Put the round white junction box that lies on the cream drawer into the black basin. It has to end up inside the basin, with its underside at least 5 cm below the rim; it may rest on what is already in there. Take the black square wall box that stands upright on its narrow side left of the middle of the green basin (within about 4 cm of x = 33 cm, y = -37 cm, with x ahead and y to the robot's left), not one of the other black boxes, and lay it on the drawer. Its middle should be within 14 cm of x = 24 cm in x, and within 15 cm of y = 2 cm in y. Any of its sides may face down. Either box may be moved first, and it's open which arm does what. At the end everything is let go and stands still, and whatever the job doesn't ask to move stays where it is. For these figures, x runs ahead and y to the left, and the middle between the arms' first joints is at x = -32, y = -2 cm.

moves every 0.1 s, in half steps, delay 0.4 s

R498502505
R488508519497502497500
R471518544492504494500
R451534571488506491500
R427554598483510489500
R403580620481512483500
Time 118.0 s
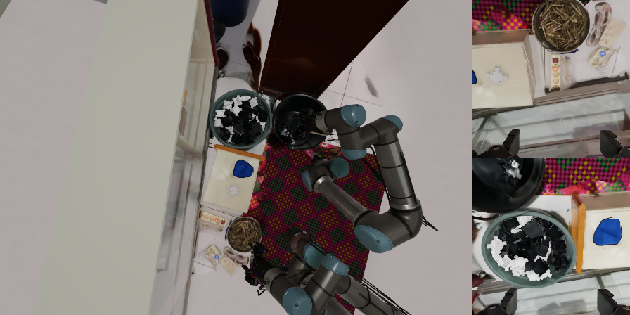C581 R566723322455588516466500406087 L511724177455588515467499406087

R379610637478514480500
R357646645477516476500
R383622612482512481500
R368652607482514479500
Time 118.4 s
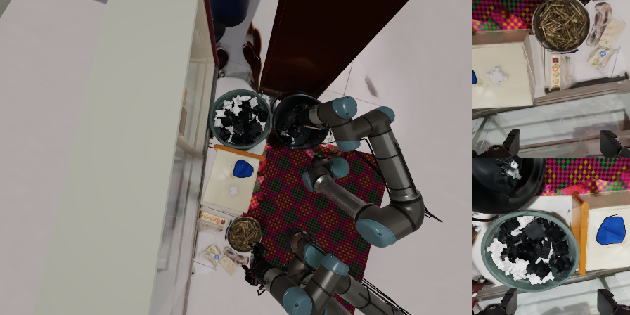C581 R561727329458590513464496407087 L511724177455588515467499406087

R356684601483514476500
R383652576487512481500
R367690573488512479500
R358722561489514476500
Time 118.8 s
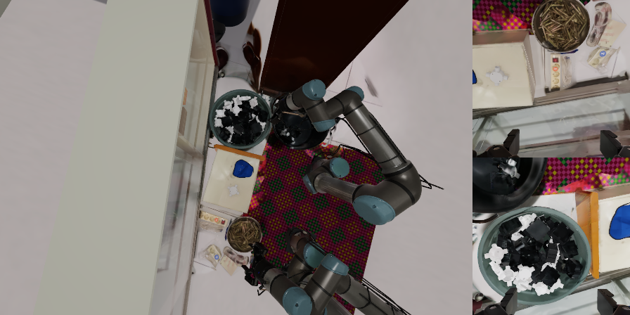C581 R546741345467594507458491410087 L511724177455588515467499406087

R387684545491510480500
R379716535492512477500
R380738522494512477500
R407692512495510481500
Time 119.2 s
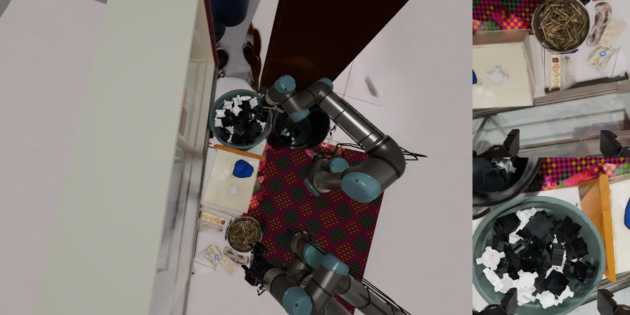C581 R529764356476597502452490413087 L511724177455588515467499406087

R407710502495510481500
R414712491497510480500
R422714483498510482500
R433696479498508484500
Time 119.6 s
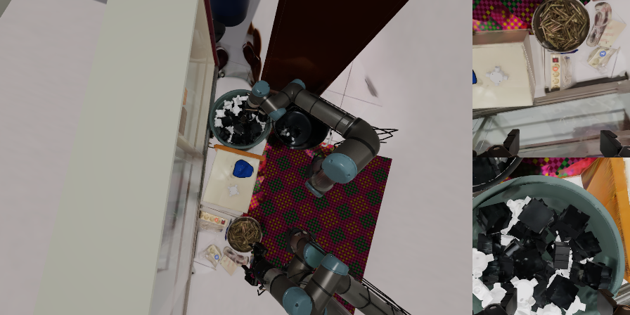C581 R514790361486599499447492416087 L511724177455588515467499406087

R451654482500506487500
R467604486499504492500
R482562492500502494500
R490532495
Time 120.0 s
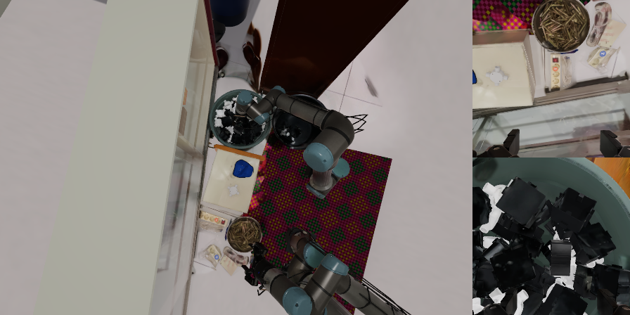C581 R505814360494600498443495418087 L511724177455588515467499406087

R495516498
R497508499
R497504499
hold
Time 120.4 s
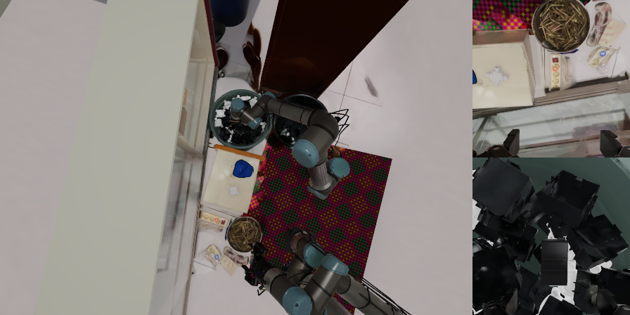C581 R501826358497600498441497419087 L511724177455588515467499406087

hold
hold
hold
hold
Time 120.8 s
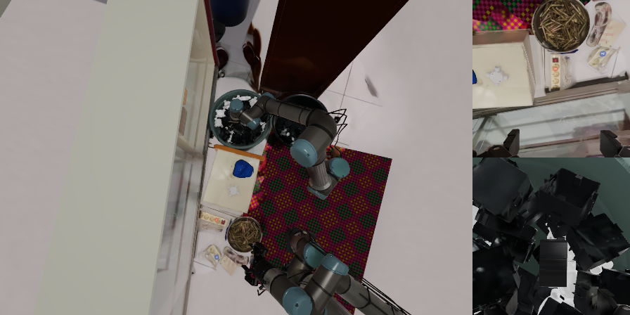C581 R501827358498600498441497419087 L511724177455588515467499406087

R503510501500502500487
R503520501498502501487
R503530503499502503474
R503538503499504503474
R503540503499504503475
R503542503498504501477
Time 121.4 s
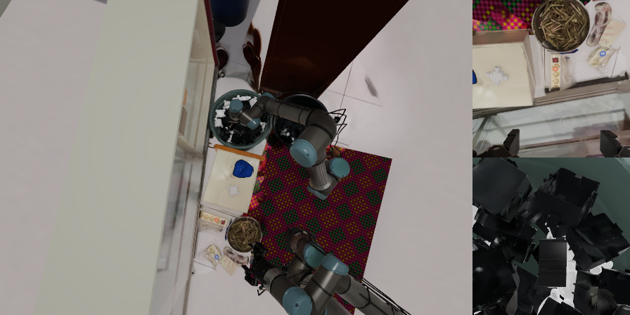C581 R501827358498600498441497419087 L511724177455588515467499406087

R503544503500502500488
R503544501500502500490
R503544501
R503544501
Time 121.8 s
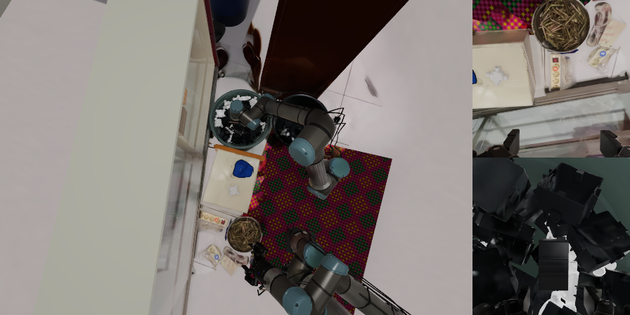C581 R501831358497600498440496420062 L511724177455588515467499406087

R503544501
R502544499
R502544499
R502544499
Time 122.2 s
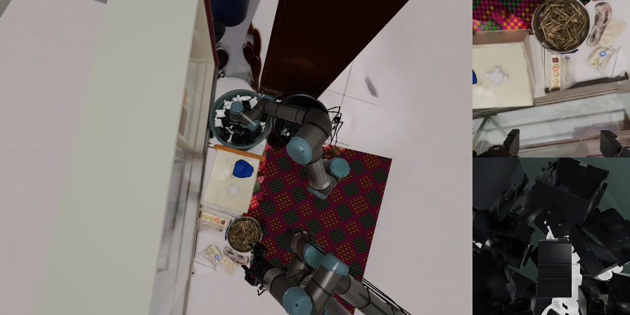C581 R501836358497600497440496420050 L511724177455588515467499406087

R500534500
R500524500
R500514500500500500460
R502508499500500500460
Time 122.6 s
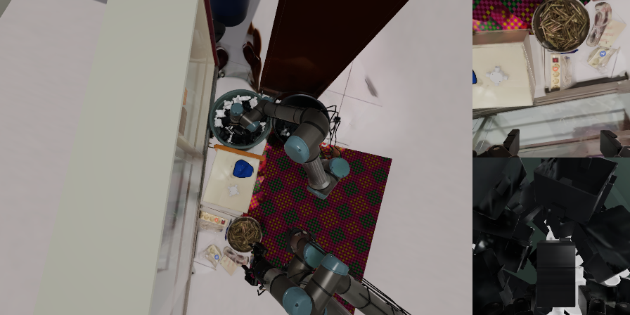C581 R501842358497600498439496420050 L511724177455588515467499406087

R502504499500500500460
hold
R502502499500500500460
R502502499500500500460
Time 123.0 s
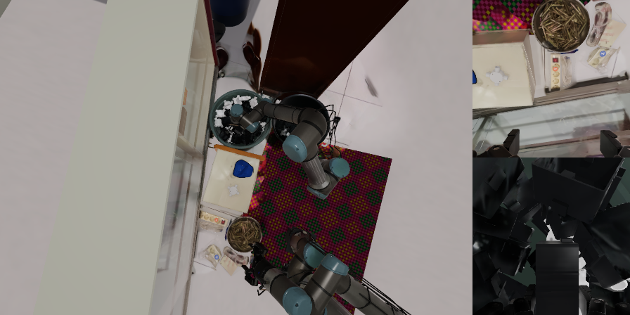C581 R501845358497600498439496421050 L511724177455588515467499406087

R502502499499500498460
hold
hold
hold
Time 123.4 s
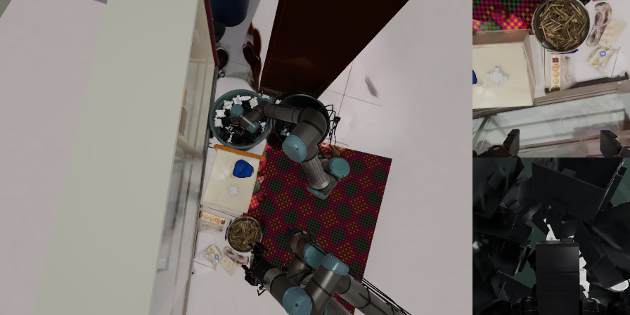C581 R501845358497600498439496421039 L511724177455588515467499406087

hold
R501492504
R501484508
R500474511
R500466511
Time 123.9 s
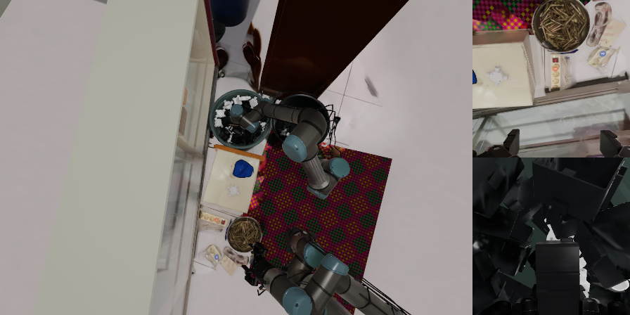C581 R501845358497600498439496421039 L511724177455588515467499406087

R498456511
R497452510
R498452507
R498450505
R498450505
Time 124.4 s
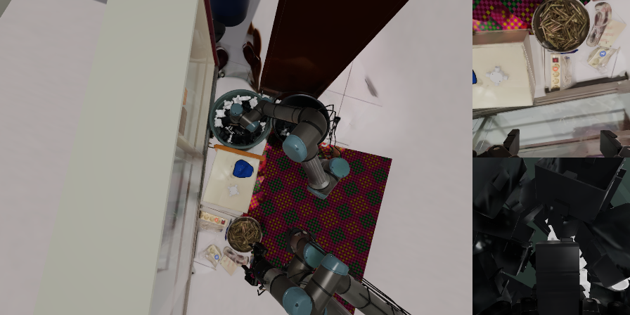C581 R501843359498600497439496421039 L511724177455588515467499406087

R499450503
R499450503
R499450503
R499450503
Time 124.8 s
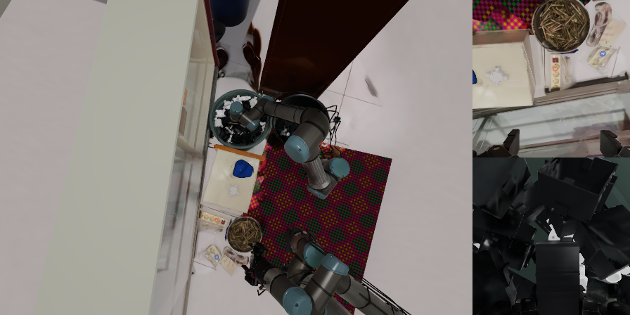C581 R501838359498600497439496421039 L511724177455588515467499406087

R499450503
R499450503
R498450501
R497452499
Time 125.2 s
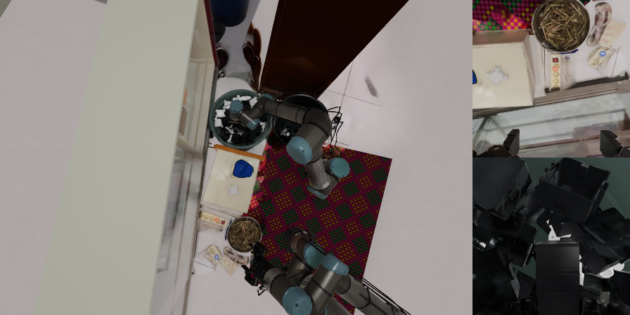C581 R501834359498600497439496421039 L511724177455588515467499406087

R497452499
R497452497
R494450496
R494450494
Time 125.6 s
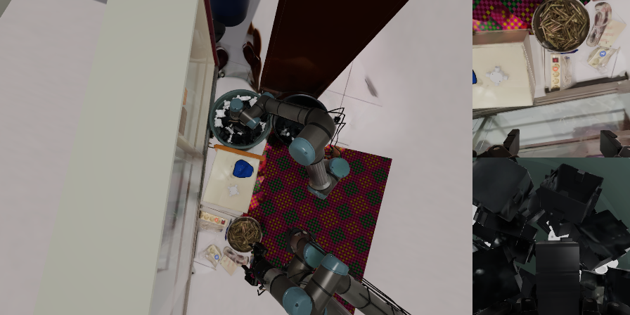C581 R501828359498600497439496421039 L511724177455588515467499406087

R494450494
R495452493
R495452491
R495452491
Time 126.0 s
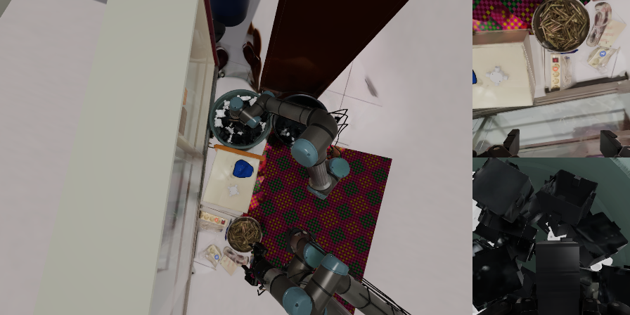C581 R501824359498600497439496421039 L511724177455588515467499406087

R495452491
R494452489
R494452489
R495462493
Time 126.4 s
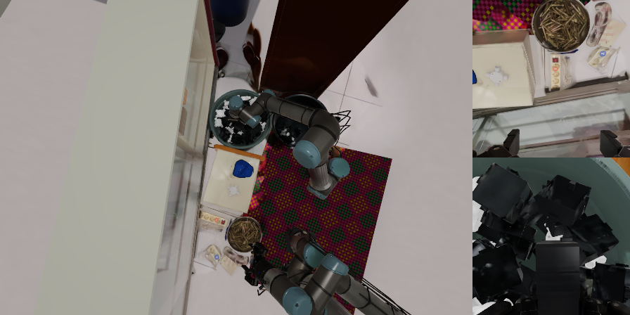C581 R500819358498600497439496421039 L511724177455588515467499406087

R496470495
R497480497
R497486499
R498488501
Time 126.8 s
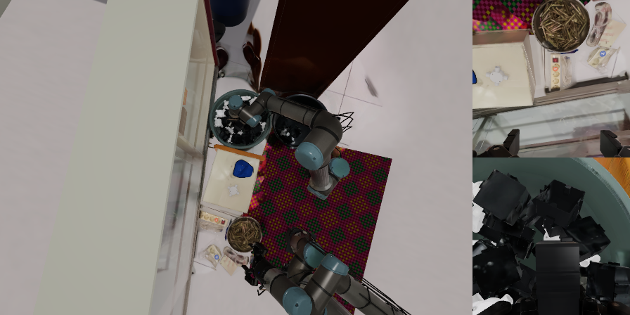C581 R500815357498600497439496421039 L511724177455588515467499406087

R498490501
R498490501
R500494500
hold
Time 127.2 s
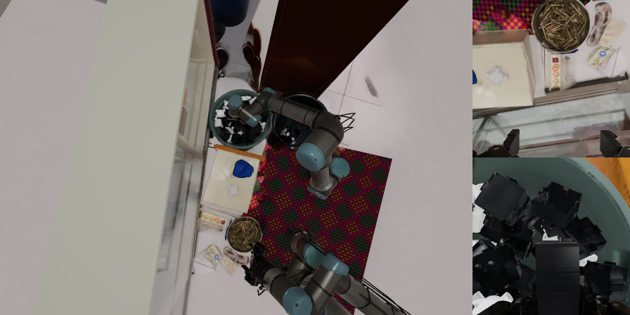C581 R500813356498600497439496421039 L511724177455588515467499406087

hold
hold
hold
hold
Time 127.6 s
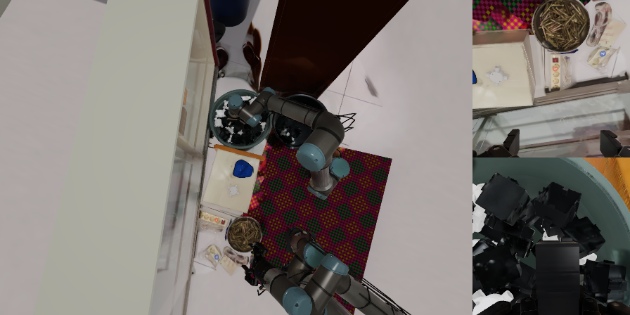C581 R499812356498600497439497421039 L511724177455588515467499406087

R484502474500492500490
R445502407500474500490
R399500313502450499490
R364500217503426497490
R385502250503436497490
R419502310503452497490
R424502283503448497490
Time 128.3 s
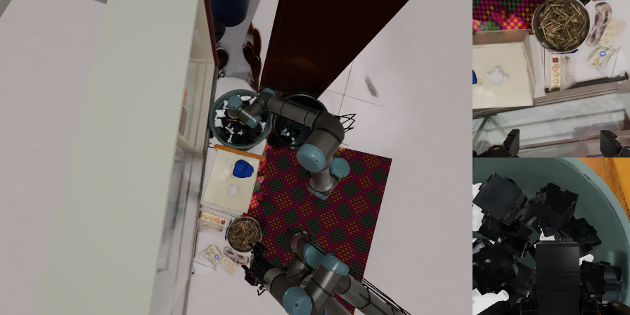C581 R497811352497600498442497418039 L511724177455588515467499406087

R429502262503444497490
R445502299503452497490
R457502320504458499490
R475502382502472499490
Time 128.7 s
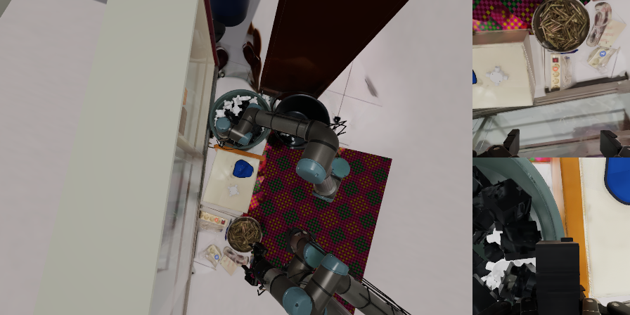C581 R483811324499600498465498406039 L511724177455588515467499406087

R484502427502482499490
R492502460500490500490
R496504482
R497504492
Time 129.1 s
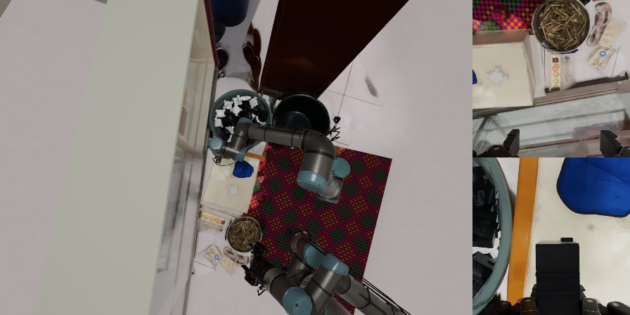C581 R476811298500600500486500401039 L511724177455588515467499406087

R499504496
R499504498
hold
hold
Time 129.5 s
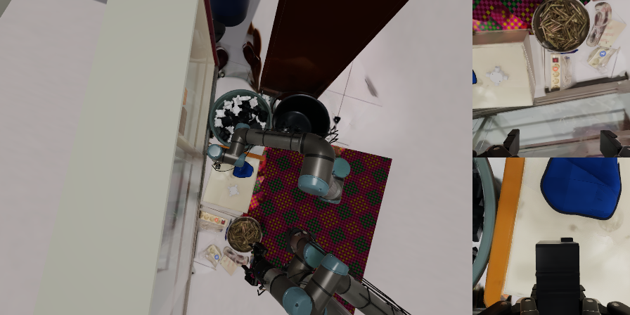C581 R475811293500600500490500401039 L511724177455588515467499406087

hold
hold
hold
R499506503
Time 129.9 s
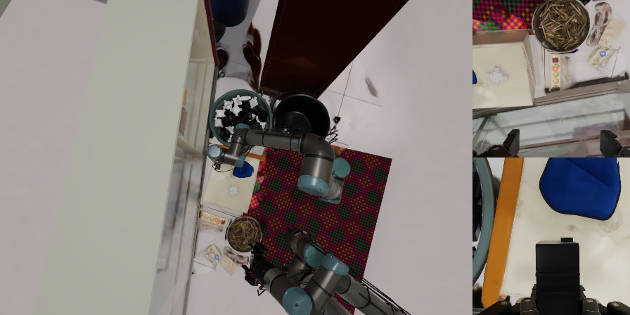C581 R475811293500600500490500400039 L511724177455588515467499406087

R499516503501502497490
R499524503
R499530503
R499532503
R500534500
R500528500
R502524499
R502518499
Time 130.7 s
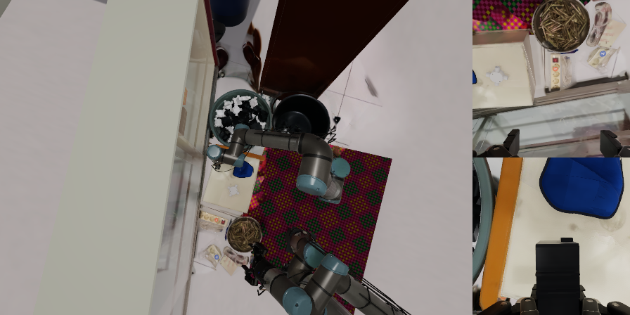C581 R475814293501600500490500401039 L511724177455588515467499406087

R502516499
R502512499500500500520
R502508499500500500520
R502506499500500500520
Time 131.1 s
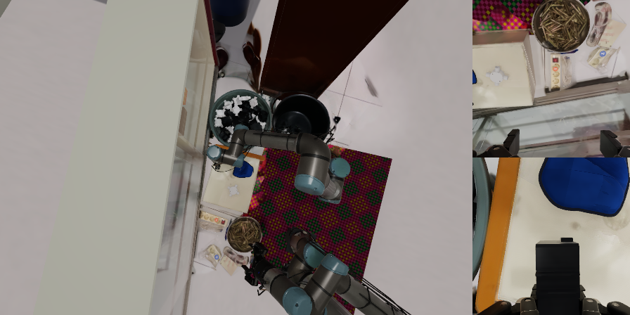C581 R474817293501600500490500401039 L511724177455588515467499406087

R504504499500500500520
R504502499500500500516
hold
hold
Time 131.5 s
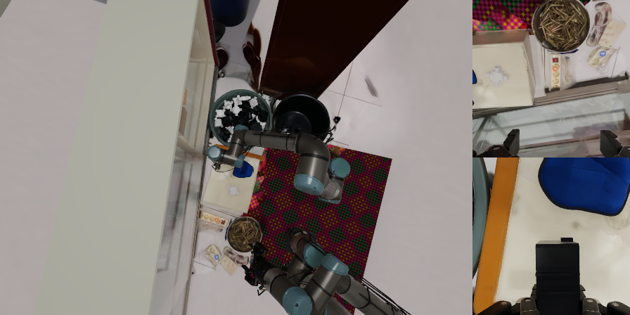C581 R474818293501600500490500401041 L511724177455588515467499406087

hold
hold
hold
R498496501
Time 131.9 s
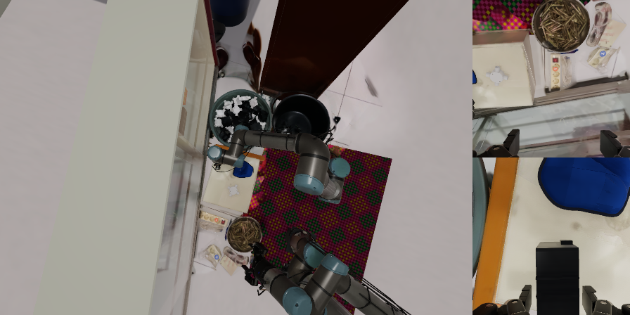C581 R475819293501600500490500401059 L511724177455588515467499406087

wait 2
R498490501
R498480501
R498472501500500500507
R500468500500500500507
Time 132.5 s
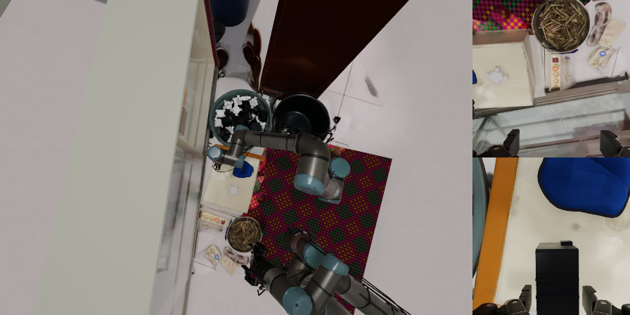C581 R475819293501600500490500401059 L511724177455588515467499406087

R500464500500500500510
R500464500500500500510
R500462500500500500507
R500462500500500500506
R500462500500500500507
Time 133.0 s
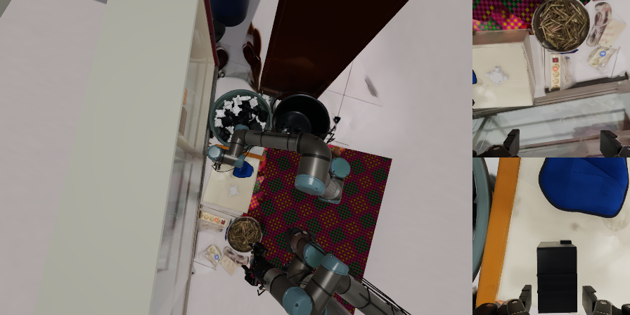C581 R475816293501600500490500401062 L511724177455588515467499406087

R500462500500500500506
R500472500
R500480500
R500490500
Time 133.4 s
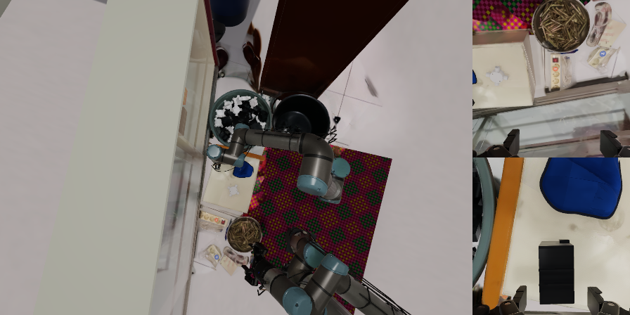C581 R475811293501600500490500401072 L511724177455588515467499406087

R500494500
hold
hold
hold
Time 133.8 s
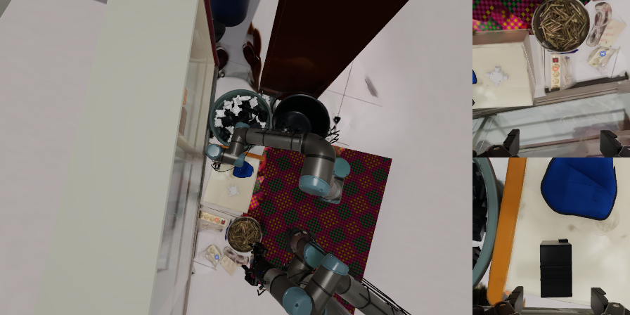C581 R475807293500600500490500401075 L511724177455588515467499406087

R514504433500488500500
R562510289500460500500
R562512293500460500500
R618518190500438500500
R602516257500450500500
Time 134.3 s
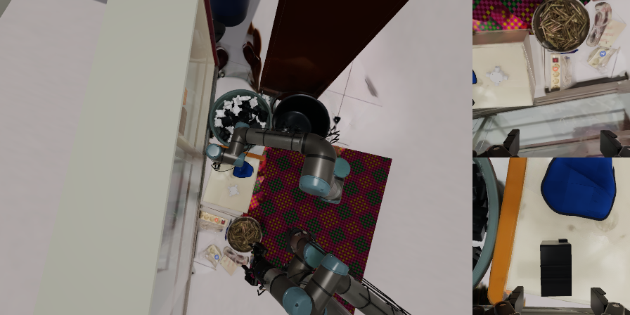C581 R475807293500600500490500401075 L511724177455588515467499406087

R615516263500450500500
R586512337500466500500
R560508394500478500500
R536506440500488500500
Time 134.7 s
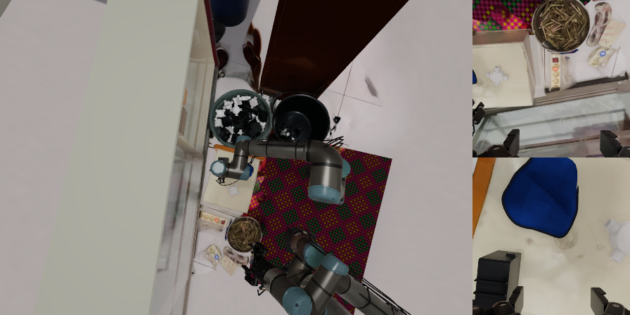C581 R484808263500600500509500400075 L511724177455588515467499406087

R519504470500494500500
R510504486
R504502494
hold
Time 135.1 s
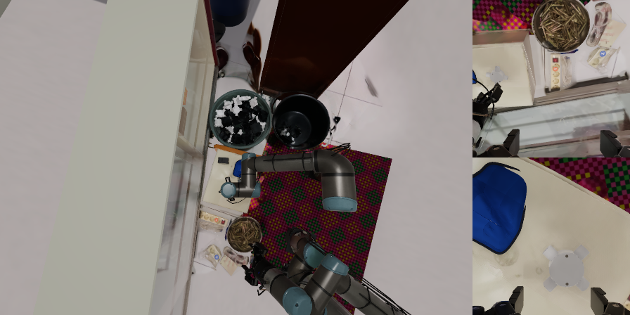C581 R493809246500600500522500402075 L511724177455588515467499406087

R499500504
R498500505
R498500505
R498500505
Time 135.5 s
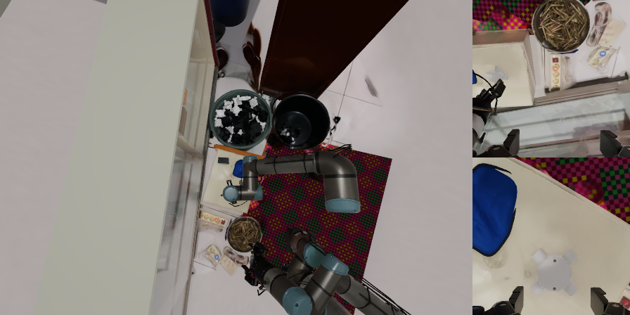C581 R495810242500600500524500403075 L511724177455588515467499406087

R498500505
hold
hold
hold
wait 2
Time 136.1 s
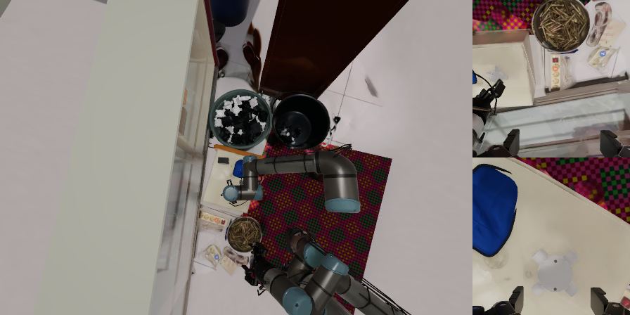C581 R495810243500600500524500403075 L511724177455588515467499406087

hold
R504512499
R506522498
R506532500
R508538499
R510542499
R510542499
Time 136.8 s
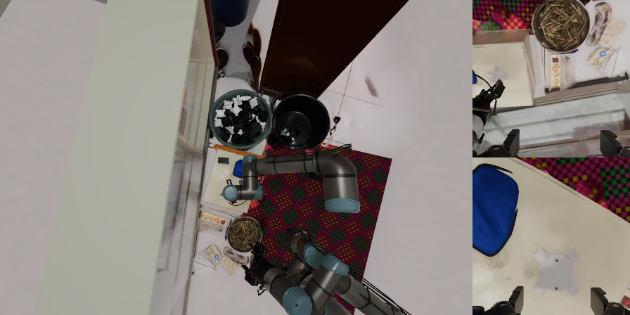C581 R494810243500600500524500403075 L511724177455588515467499406087

R510544499
R508544499500502500500
R506544500
R506544500
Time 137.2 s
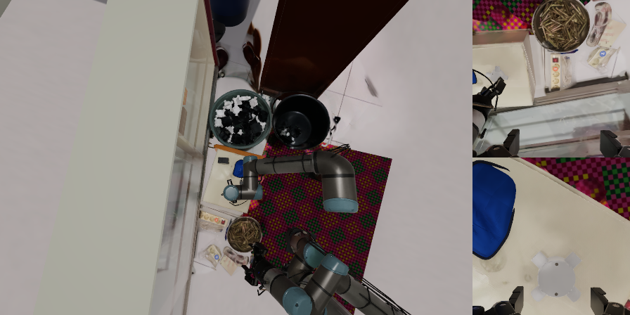C581 R495814243500600500524500403075 L511724177455588515467499406087

R504544499
R504544499
R504544499
R502544499
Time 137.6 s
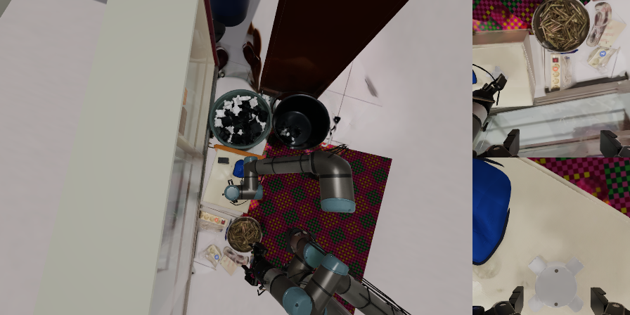C581 R496819243500600500523500403075 L511724177455588515467499406087

R502534499
R502524499
R502514499500500500460
R502508499500500500460
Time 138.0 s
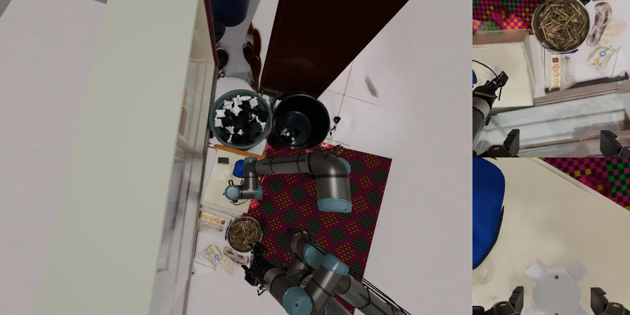C581 R496825243500600500523500403075 L511724177455588515467499406087

R502504499500500500460
hold
R502498499500500500460
R502498499499500498460
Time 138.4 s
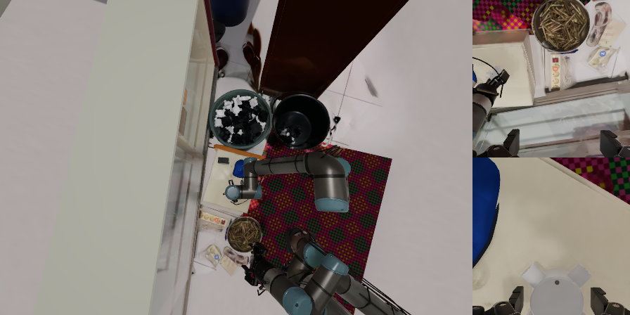C581 R496827243500600500523500403075 L511724177455588515467499406087

R502498499499500498460
R502498499499500498460
hold
hold
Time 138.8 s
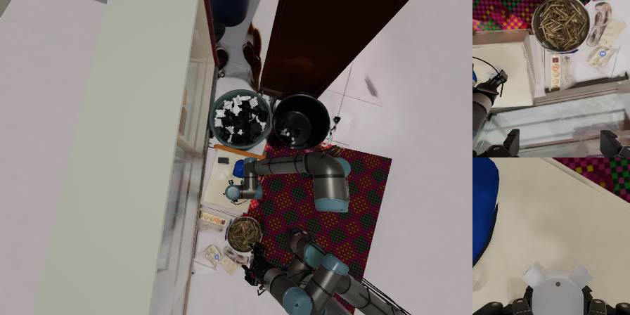C581 R496828243500600500523500403051 L511724177455588515467499406087

hold
hold
R500488500
R498478501
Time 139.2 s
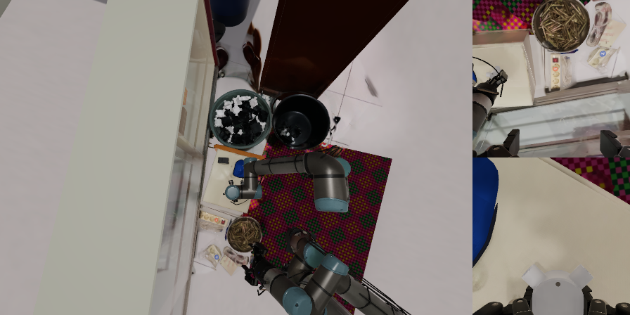C581 R497828243500600500523500403051 L511724177455588515467499406087

R498470501
R498460501
R496454501
R496452501
R496452501
R496452501
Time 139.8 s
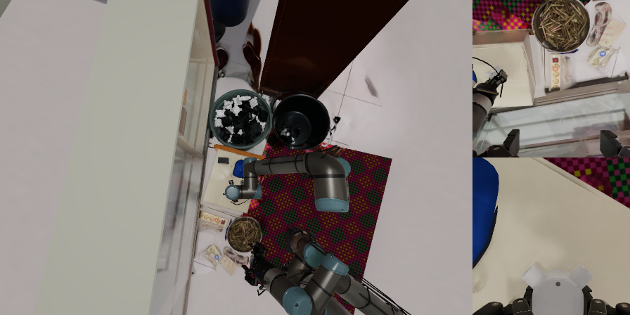C581 R497826243502600500523500403051 L511724177455588515467499406087

R496452501
R496452501
R496450501
R496450501
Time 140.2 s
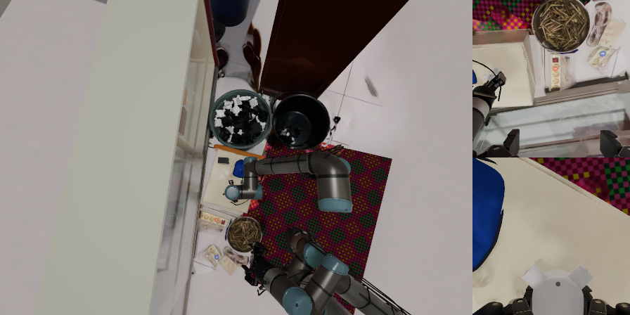C581 R497821243501600500523500403051 L511724177455588515467499406087

R496450501
R496452501
R496452501
R496452501
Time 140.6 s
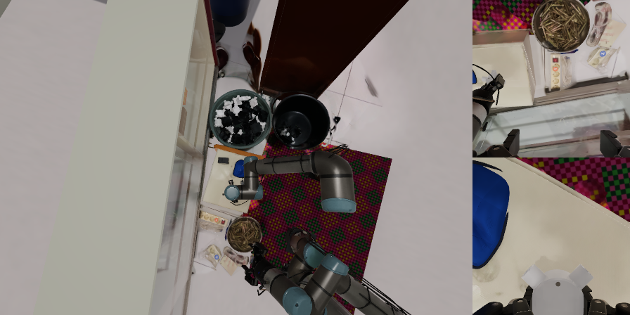C581 R497817243501600500523500403051 L511724177455588515467499406087

R498452501
R498450501
R498450501
R498450501
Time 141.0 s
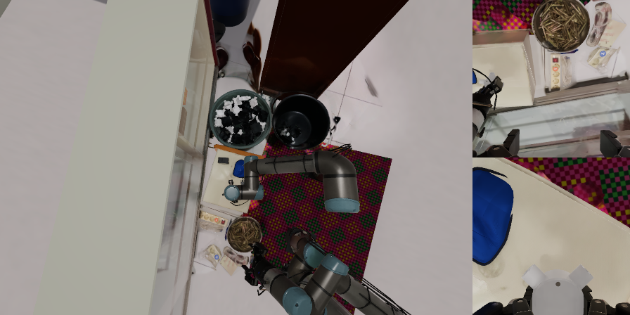C581 R497812243501600500523500403051 L511724177455588515467499406087

R496460501
R496470501
R496480501
R498486501
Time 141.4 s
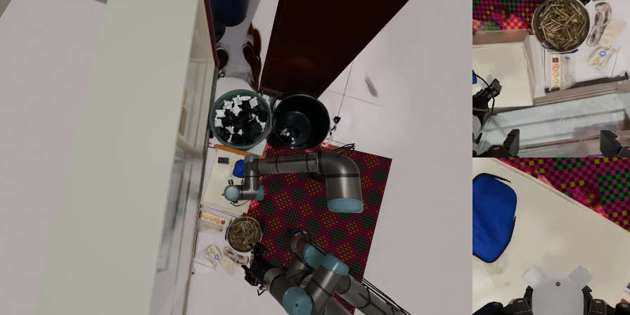C581 R497807243501600500523500403051 L511724177455588515467499406087

R498490501
R498492501
R498494501
hold
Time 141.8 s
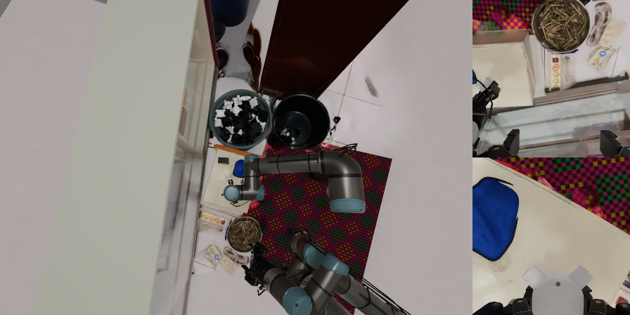C581 R497804243501600500523500403051 L511724177455588515467499406087

hold
hold
hold
hold
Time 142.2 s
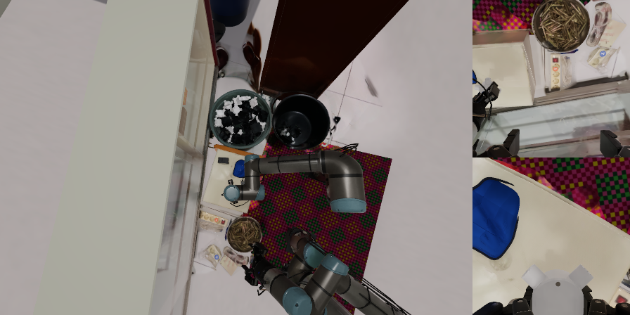C581 R497803243501600500523500403051 L511724177455588515467499406087

R499504509
R499504532500506500490
R500506572500514500490
R503508620500522500490
R508510671500532500490
R520512720500542500490
R537514763500550500490
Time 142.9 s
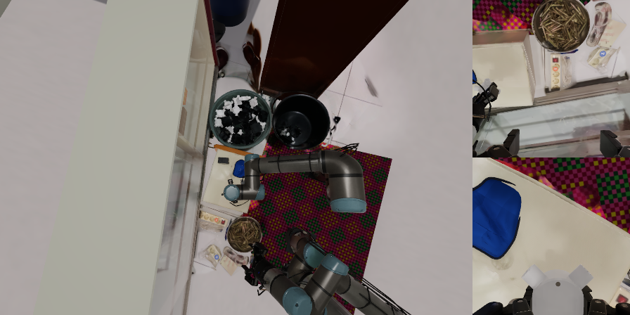C581 R496803244501600500522500403051 L511724177455588515467499406087

R536512712500540500490
R555512737500546500490
R581514760500552500490
R571512710500544500490
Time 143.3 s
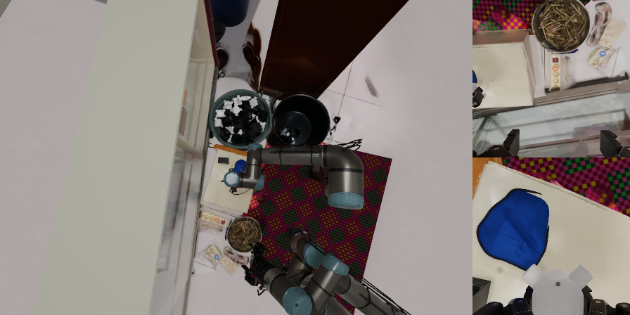C581 R497804263501600500510500401051 L511724177455588515467499406087

R599514741500552500490
R632518761500560500490
R614514710500548500490
R649518731500556500490
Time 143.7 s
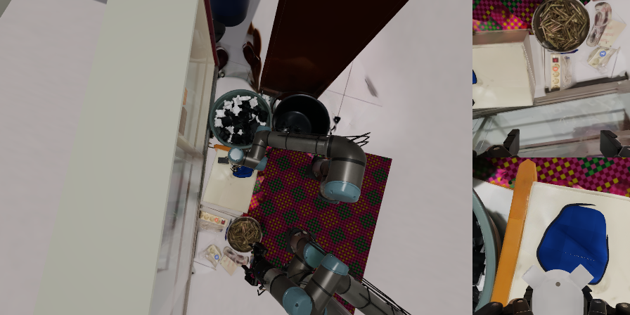C581 R503805292501600500491500400051 L511724177455588515467499406087

R615514667500542500490
R654516691500552500490
R695518706500562500490
R666516668500550500490
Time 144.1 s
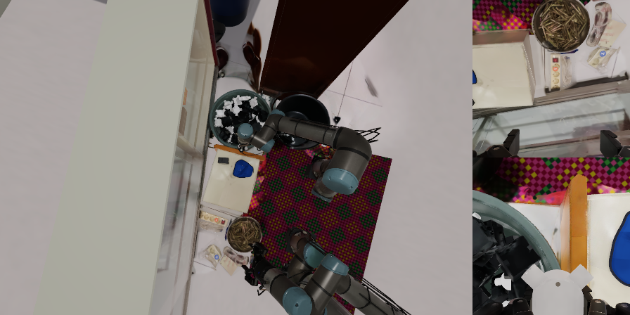C581 R517807324500600500467500406051 L511724177455588515467499406087

R703518676500560500490
R734522671500564500490
R692518631500552500490
R722520626500558500490
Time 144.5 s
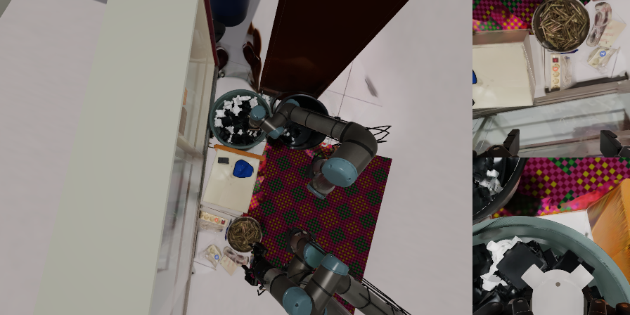C581 R533809345500600500450500414051 L511724177455588515467499406087

R742522613500562500490
R696518585500550500490
R716518575500554500490
R723520560500558500490
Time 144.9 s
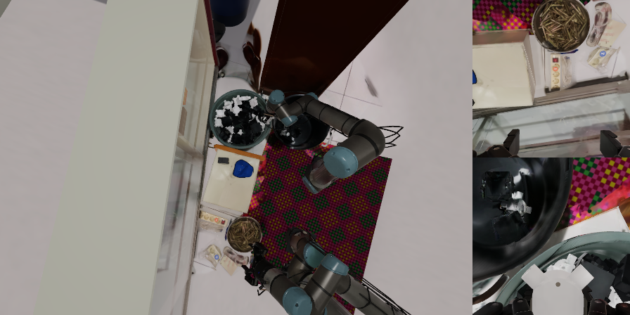C581 R561811367500600500428500430051 L511724177455588515467499406087

R738522548500562500490
R744522534500562500490
R729522518500560500490
R706520505500554500490
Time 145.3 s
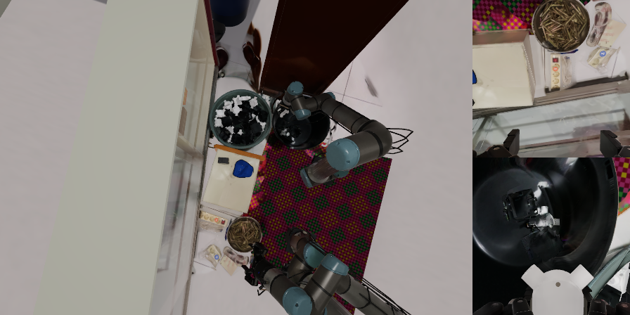C581 R587813378500600500414500449051 L511724177455588515467499406087

R674518495500546500490
R638514489500536500490
R598510488500526500490
R562506490500516500490
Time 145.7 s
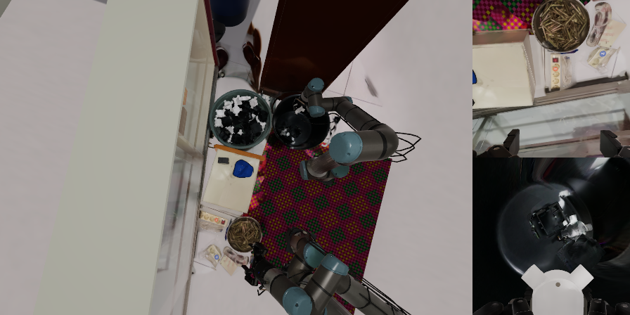C581 R612815382500600500405500469051 L511724177455588515467499406087

R534504494500510500490
R518504496
R508502497
R504502499
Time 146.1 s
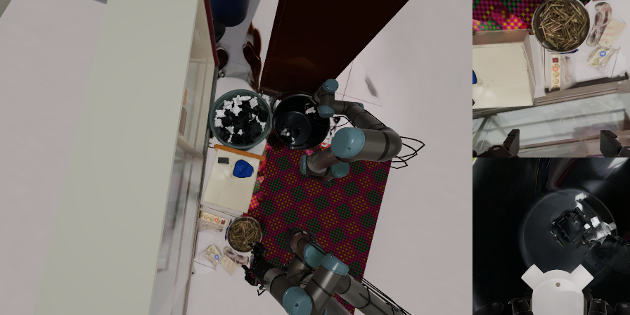C581 R631817381500600500401500486051 L511724177455588515467499406087

hold
hold
hold
hold
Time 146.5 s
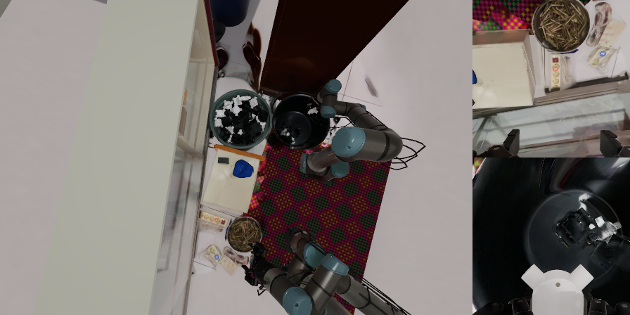C581 R633817381500600500401500488051 L511724177455588515467499406087

R501508502
R500532506
R500566513
R502606516
R502644516
R501674510
R497692499
R496698484
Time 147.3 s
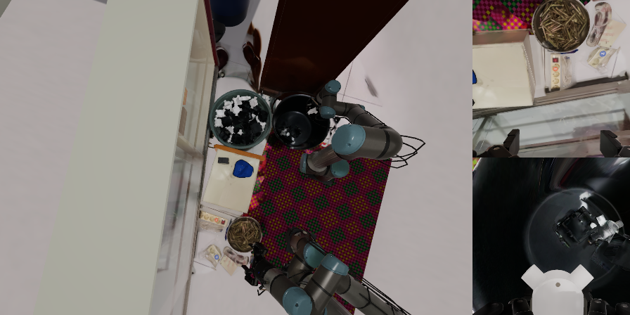C581 R633821382500600500401500489051 L511724177455588515467499406087

R494690470
R493674462
R492646460
R492608465
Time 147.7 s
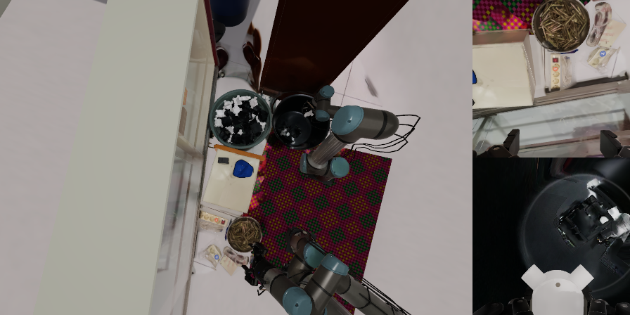C581 R634840384500600500401500489051 L511724177455588515467499406087

R493570475
R496540484
R497522491
R498512494
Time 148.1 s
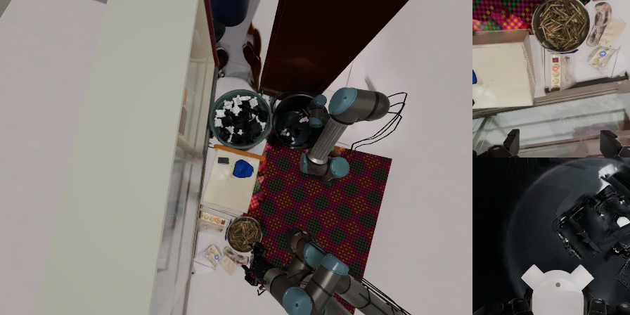C581 R633863379500600500401500489051 L511724177455588515467499406087

R499506496
R499504498
hold
hold
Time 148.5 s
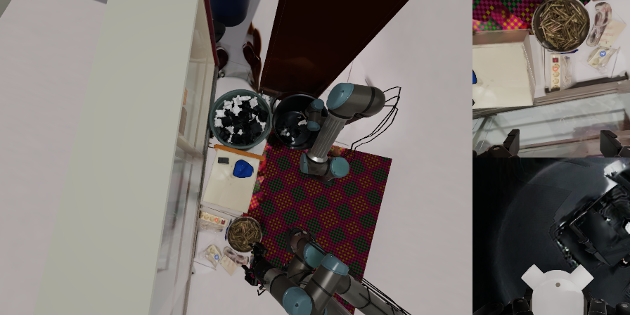C581 R633867378500600500401500489051 L511724177455588515467499406087

hold
R498508501
R498516501
R498524501
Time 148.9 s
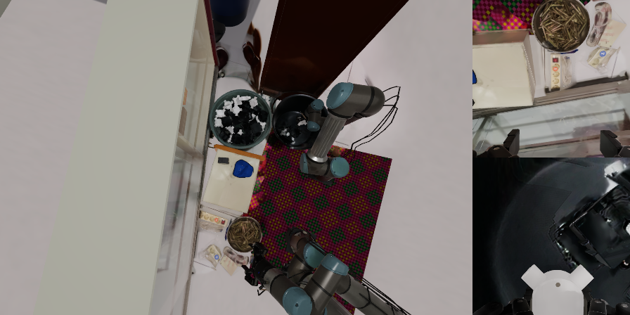C581 R633868377500600500401500489051 L511724177455588515467499406087

R498530501
R499524503
R501520502
R501514502
R501512502
R501510502
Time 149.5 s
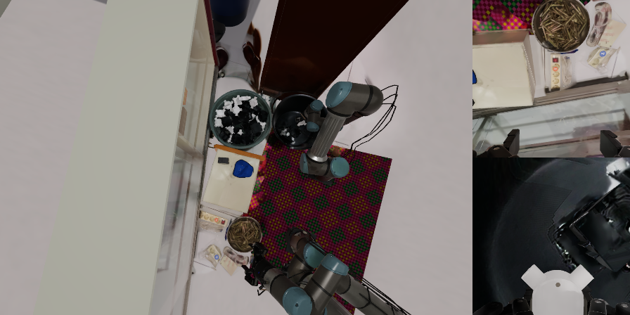C581 R632871377500600500401500488051 L511724177455588515467499406087

R501508502500500500514
R501504502500500500514
R501502502500500500514
R501500502500500500514
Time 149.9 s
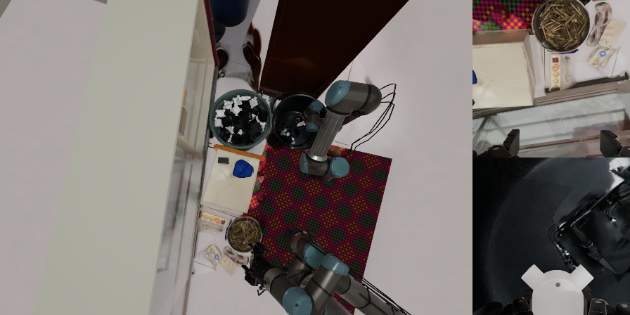C581 R632873377500600500401500488051 L511724177455588515467499406087

R501500502500500500511
hold
hold
hold
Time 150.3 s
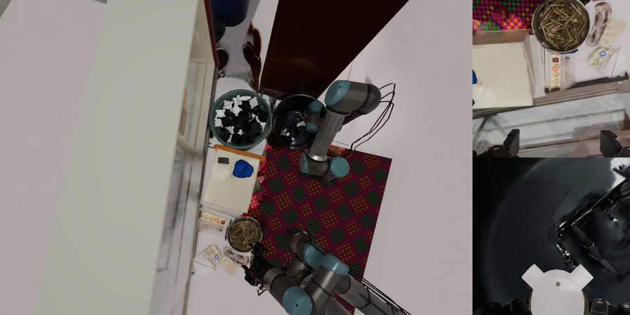C581 R632874377500600500401500488060 L511724177455588515467499406087

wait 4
R500490500
R500480500
R500470500
R500462500
R500458500
R500456500
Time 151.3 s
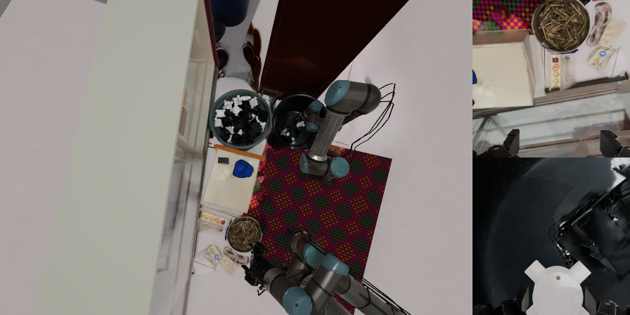C581 R632873377500600499401500488065 L511724177455588515467499406087

R500466500
R500476500
R500486500
R500492500
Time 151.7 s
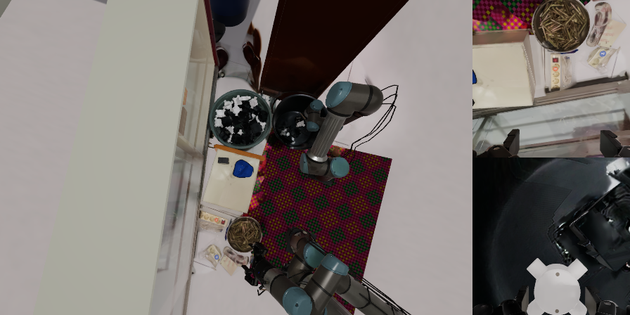C581 R632870377500600499401500488065 L511724177455588515467499406087

R500496500
hold
hold
hold
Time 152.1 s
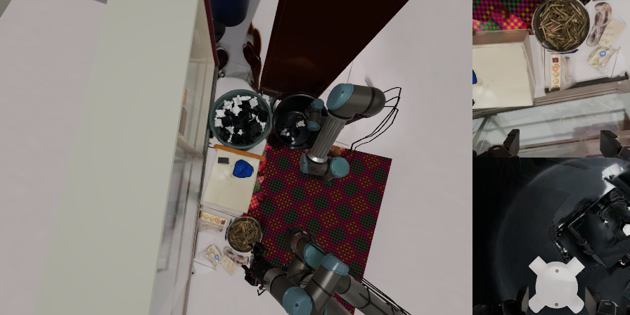C581 R632866377500600499401500488065 L511724177455588515467499406087

hold
R501492504
R501462510
R502420518
R502368525
R503324520
R499290509
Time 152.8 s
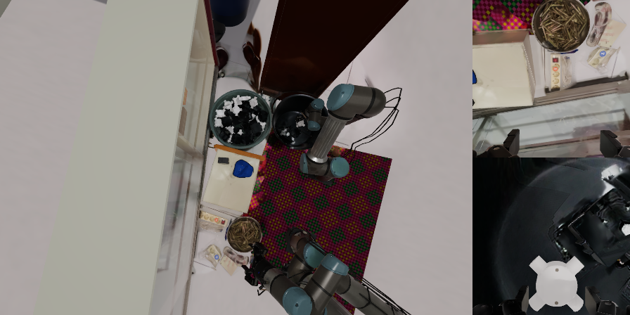C581 R632865377500600499401500488065 L511724177455588515467499406087

R497274491
R493278475
R491304463
R493348462
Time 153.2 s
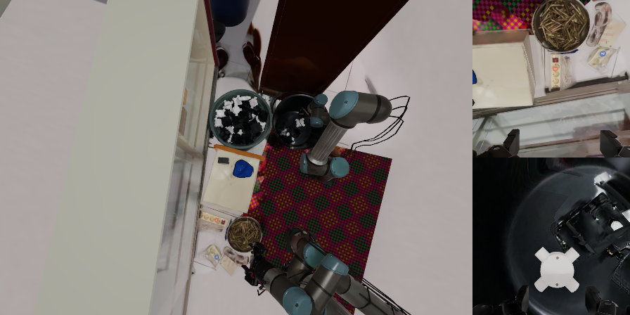C581 R633852380500600499401500488065 L511724177455588515467499406087

R494398470
R496440482
R497468491
R499484496
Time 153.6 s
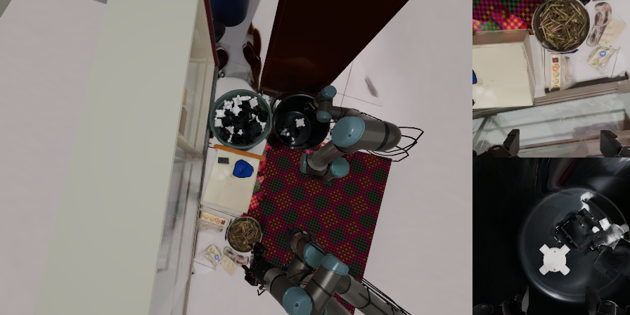C581 R632824377500600499401500488065 L511724177455588515467499406087

R499492498
R500496500
hold
hold
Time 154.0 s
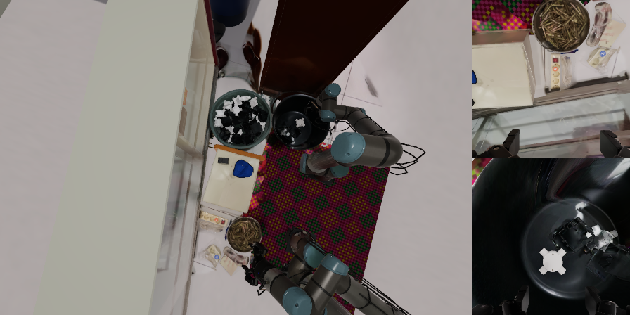C581 R632817375500600499401500488065 L511724177455588515467499406087

hold
hold
hold
hold
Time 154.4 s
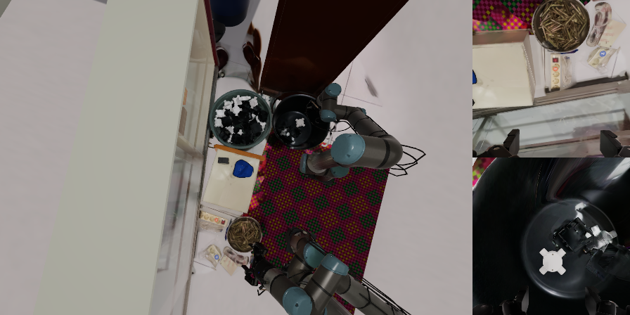C581 R632816375500600500401500488065 L511724177455588515467499406087

hold
hold
hold
hold
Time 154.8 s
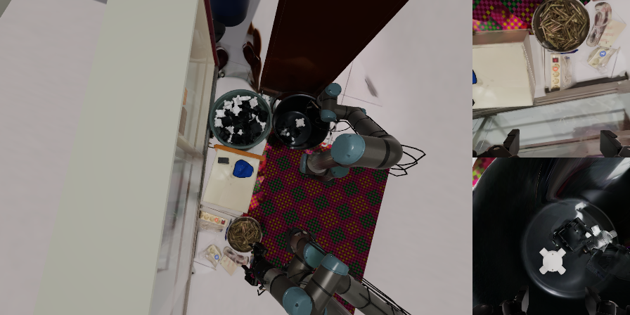C581 R632816375500600500401500488065 L511724177455588515467499406087

hold
hold
hold
hold
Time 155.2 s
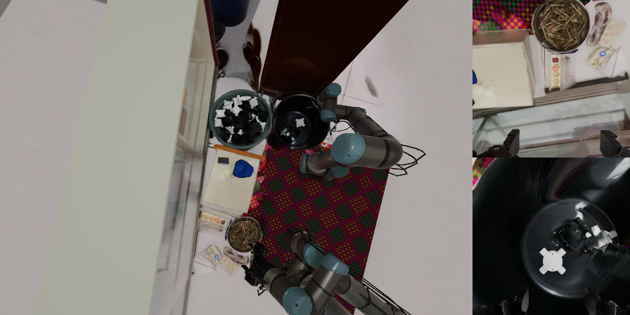C581 R632816375500600500401500488065 L511724177455588515467499406087

done
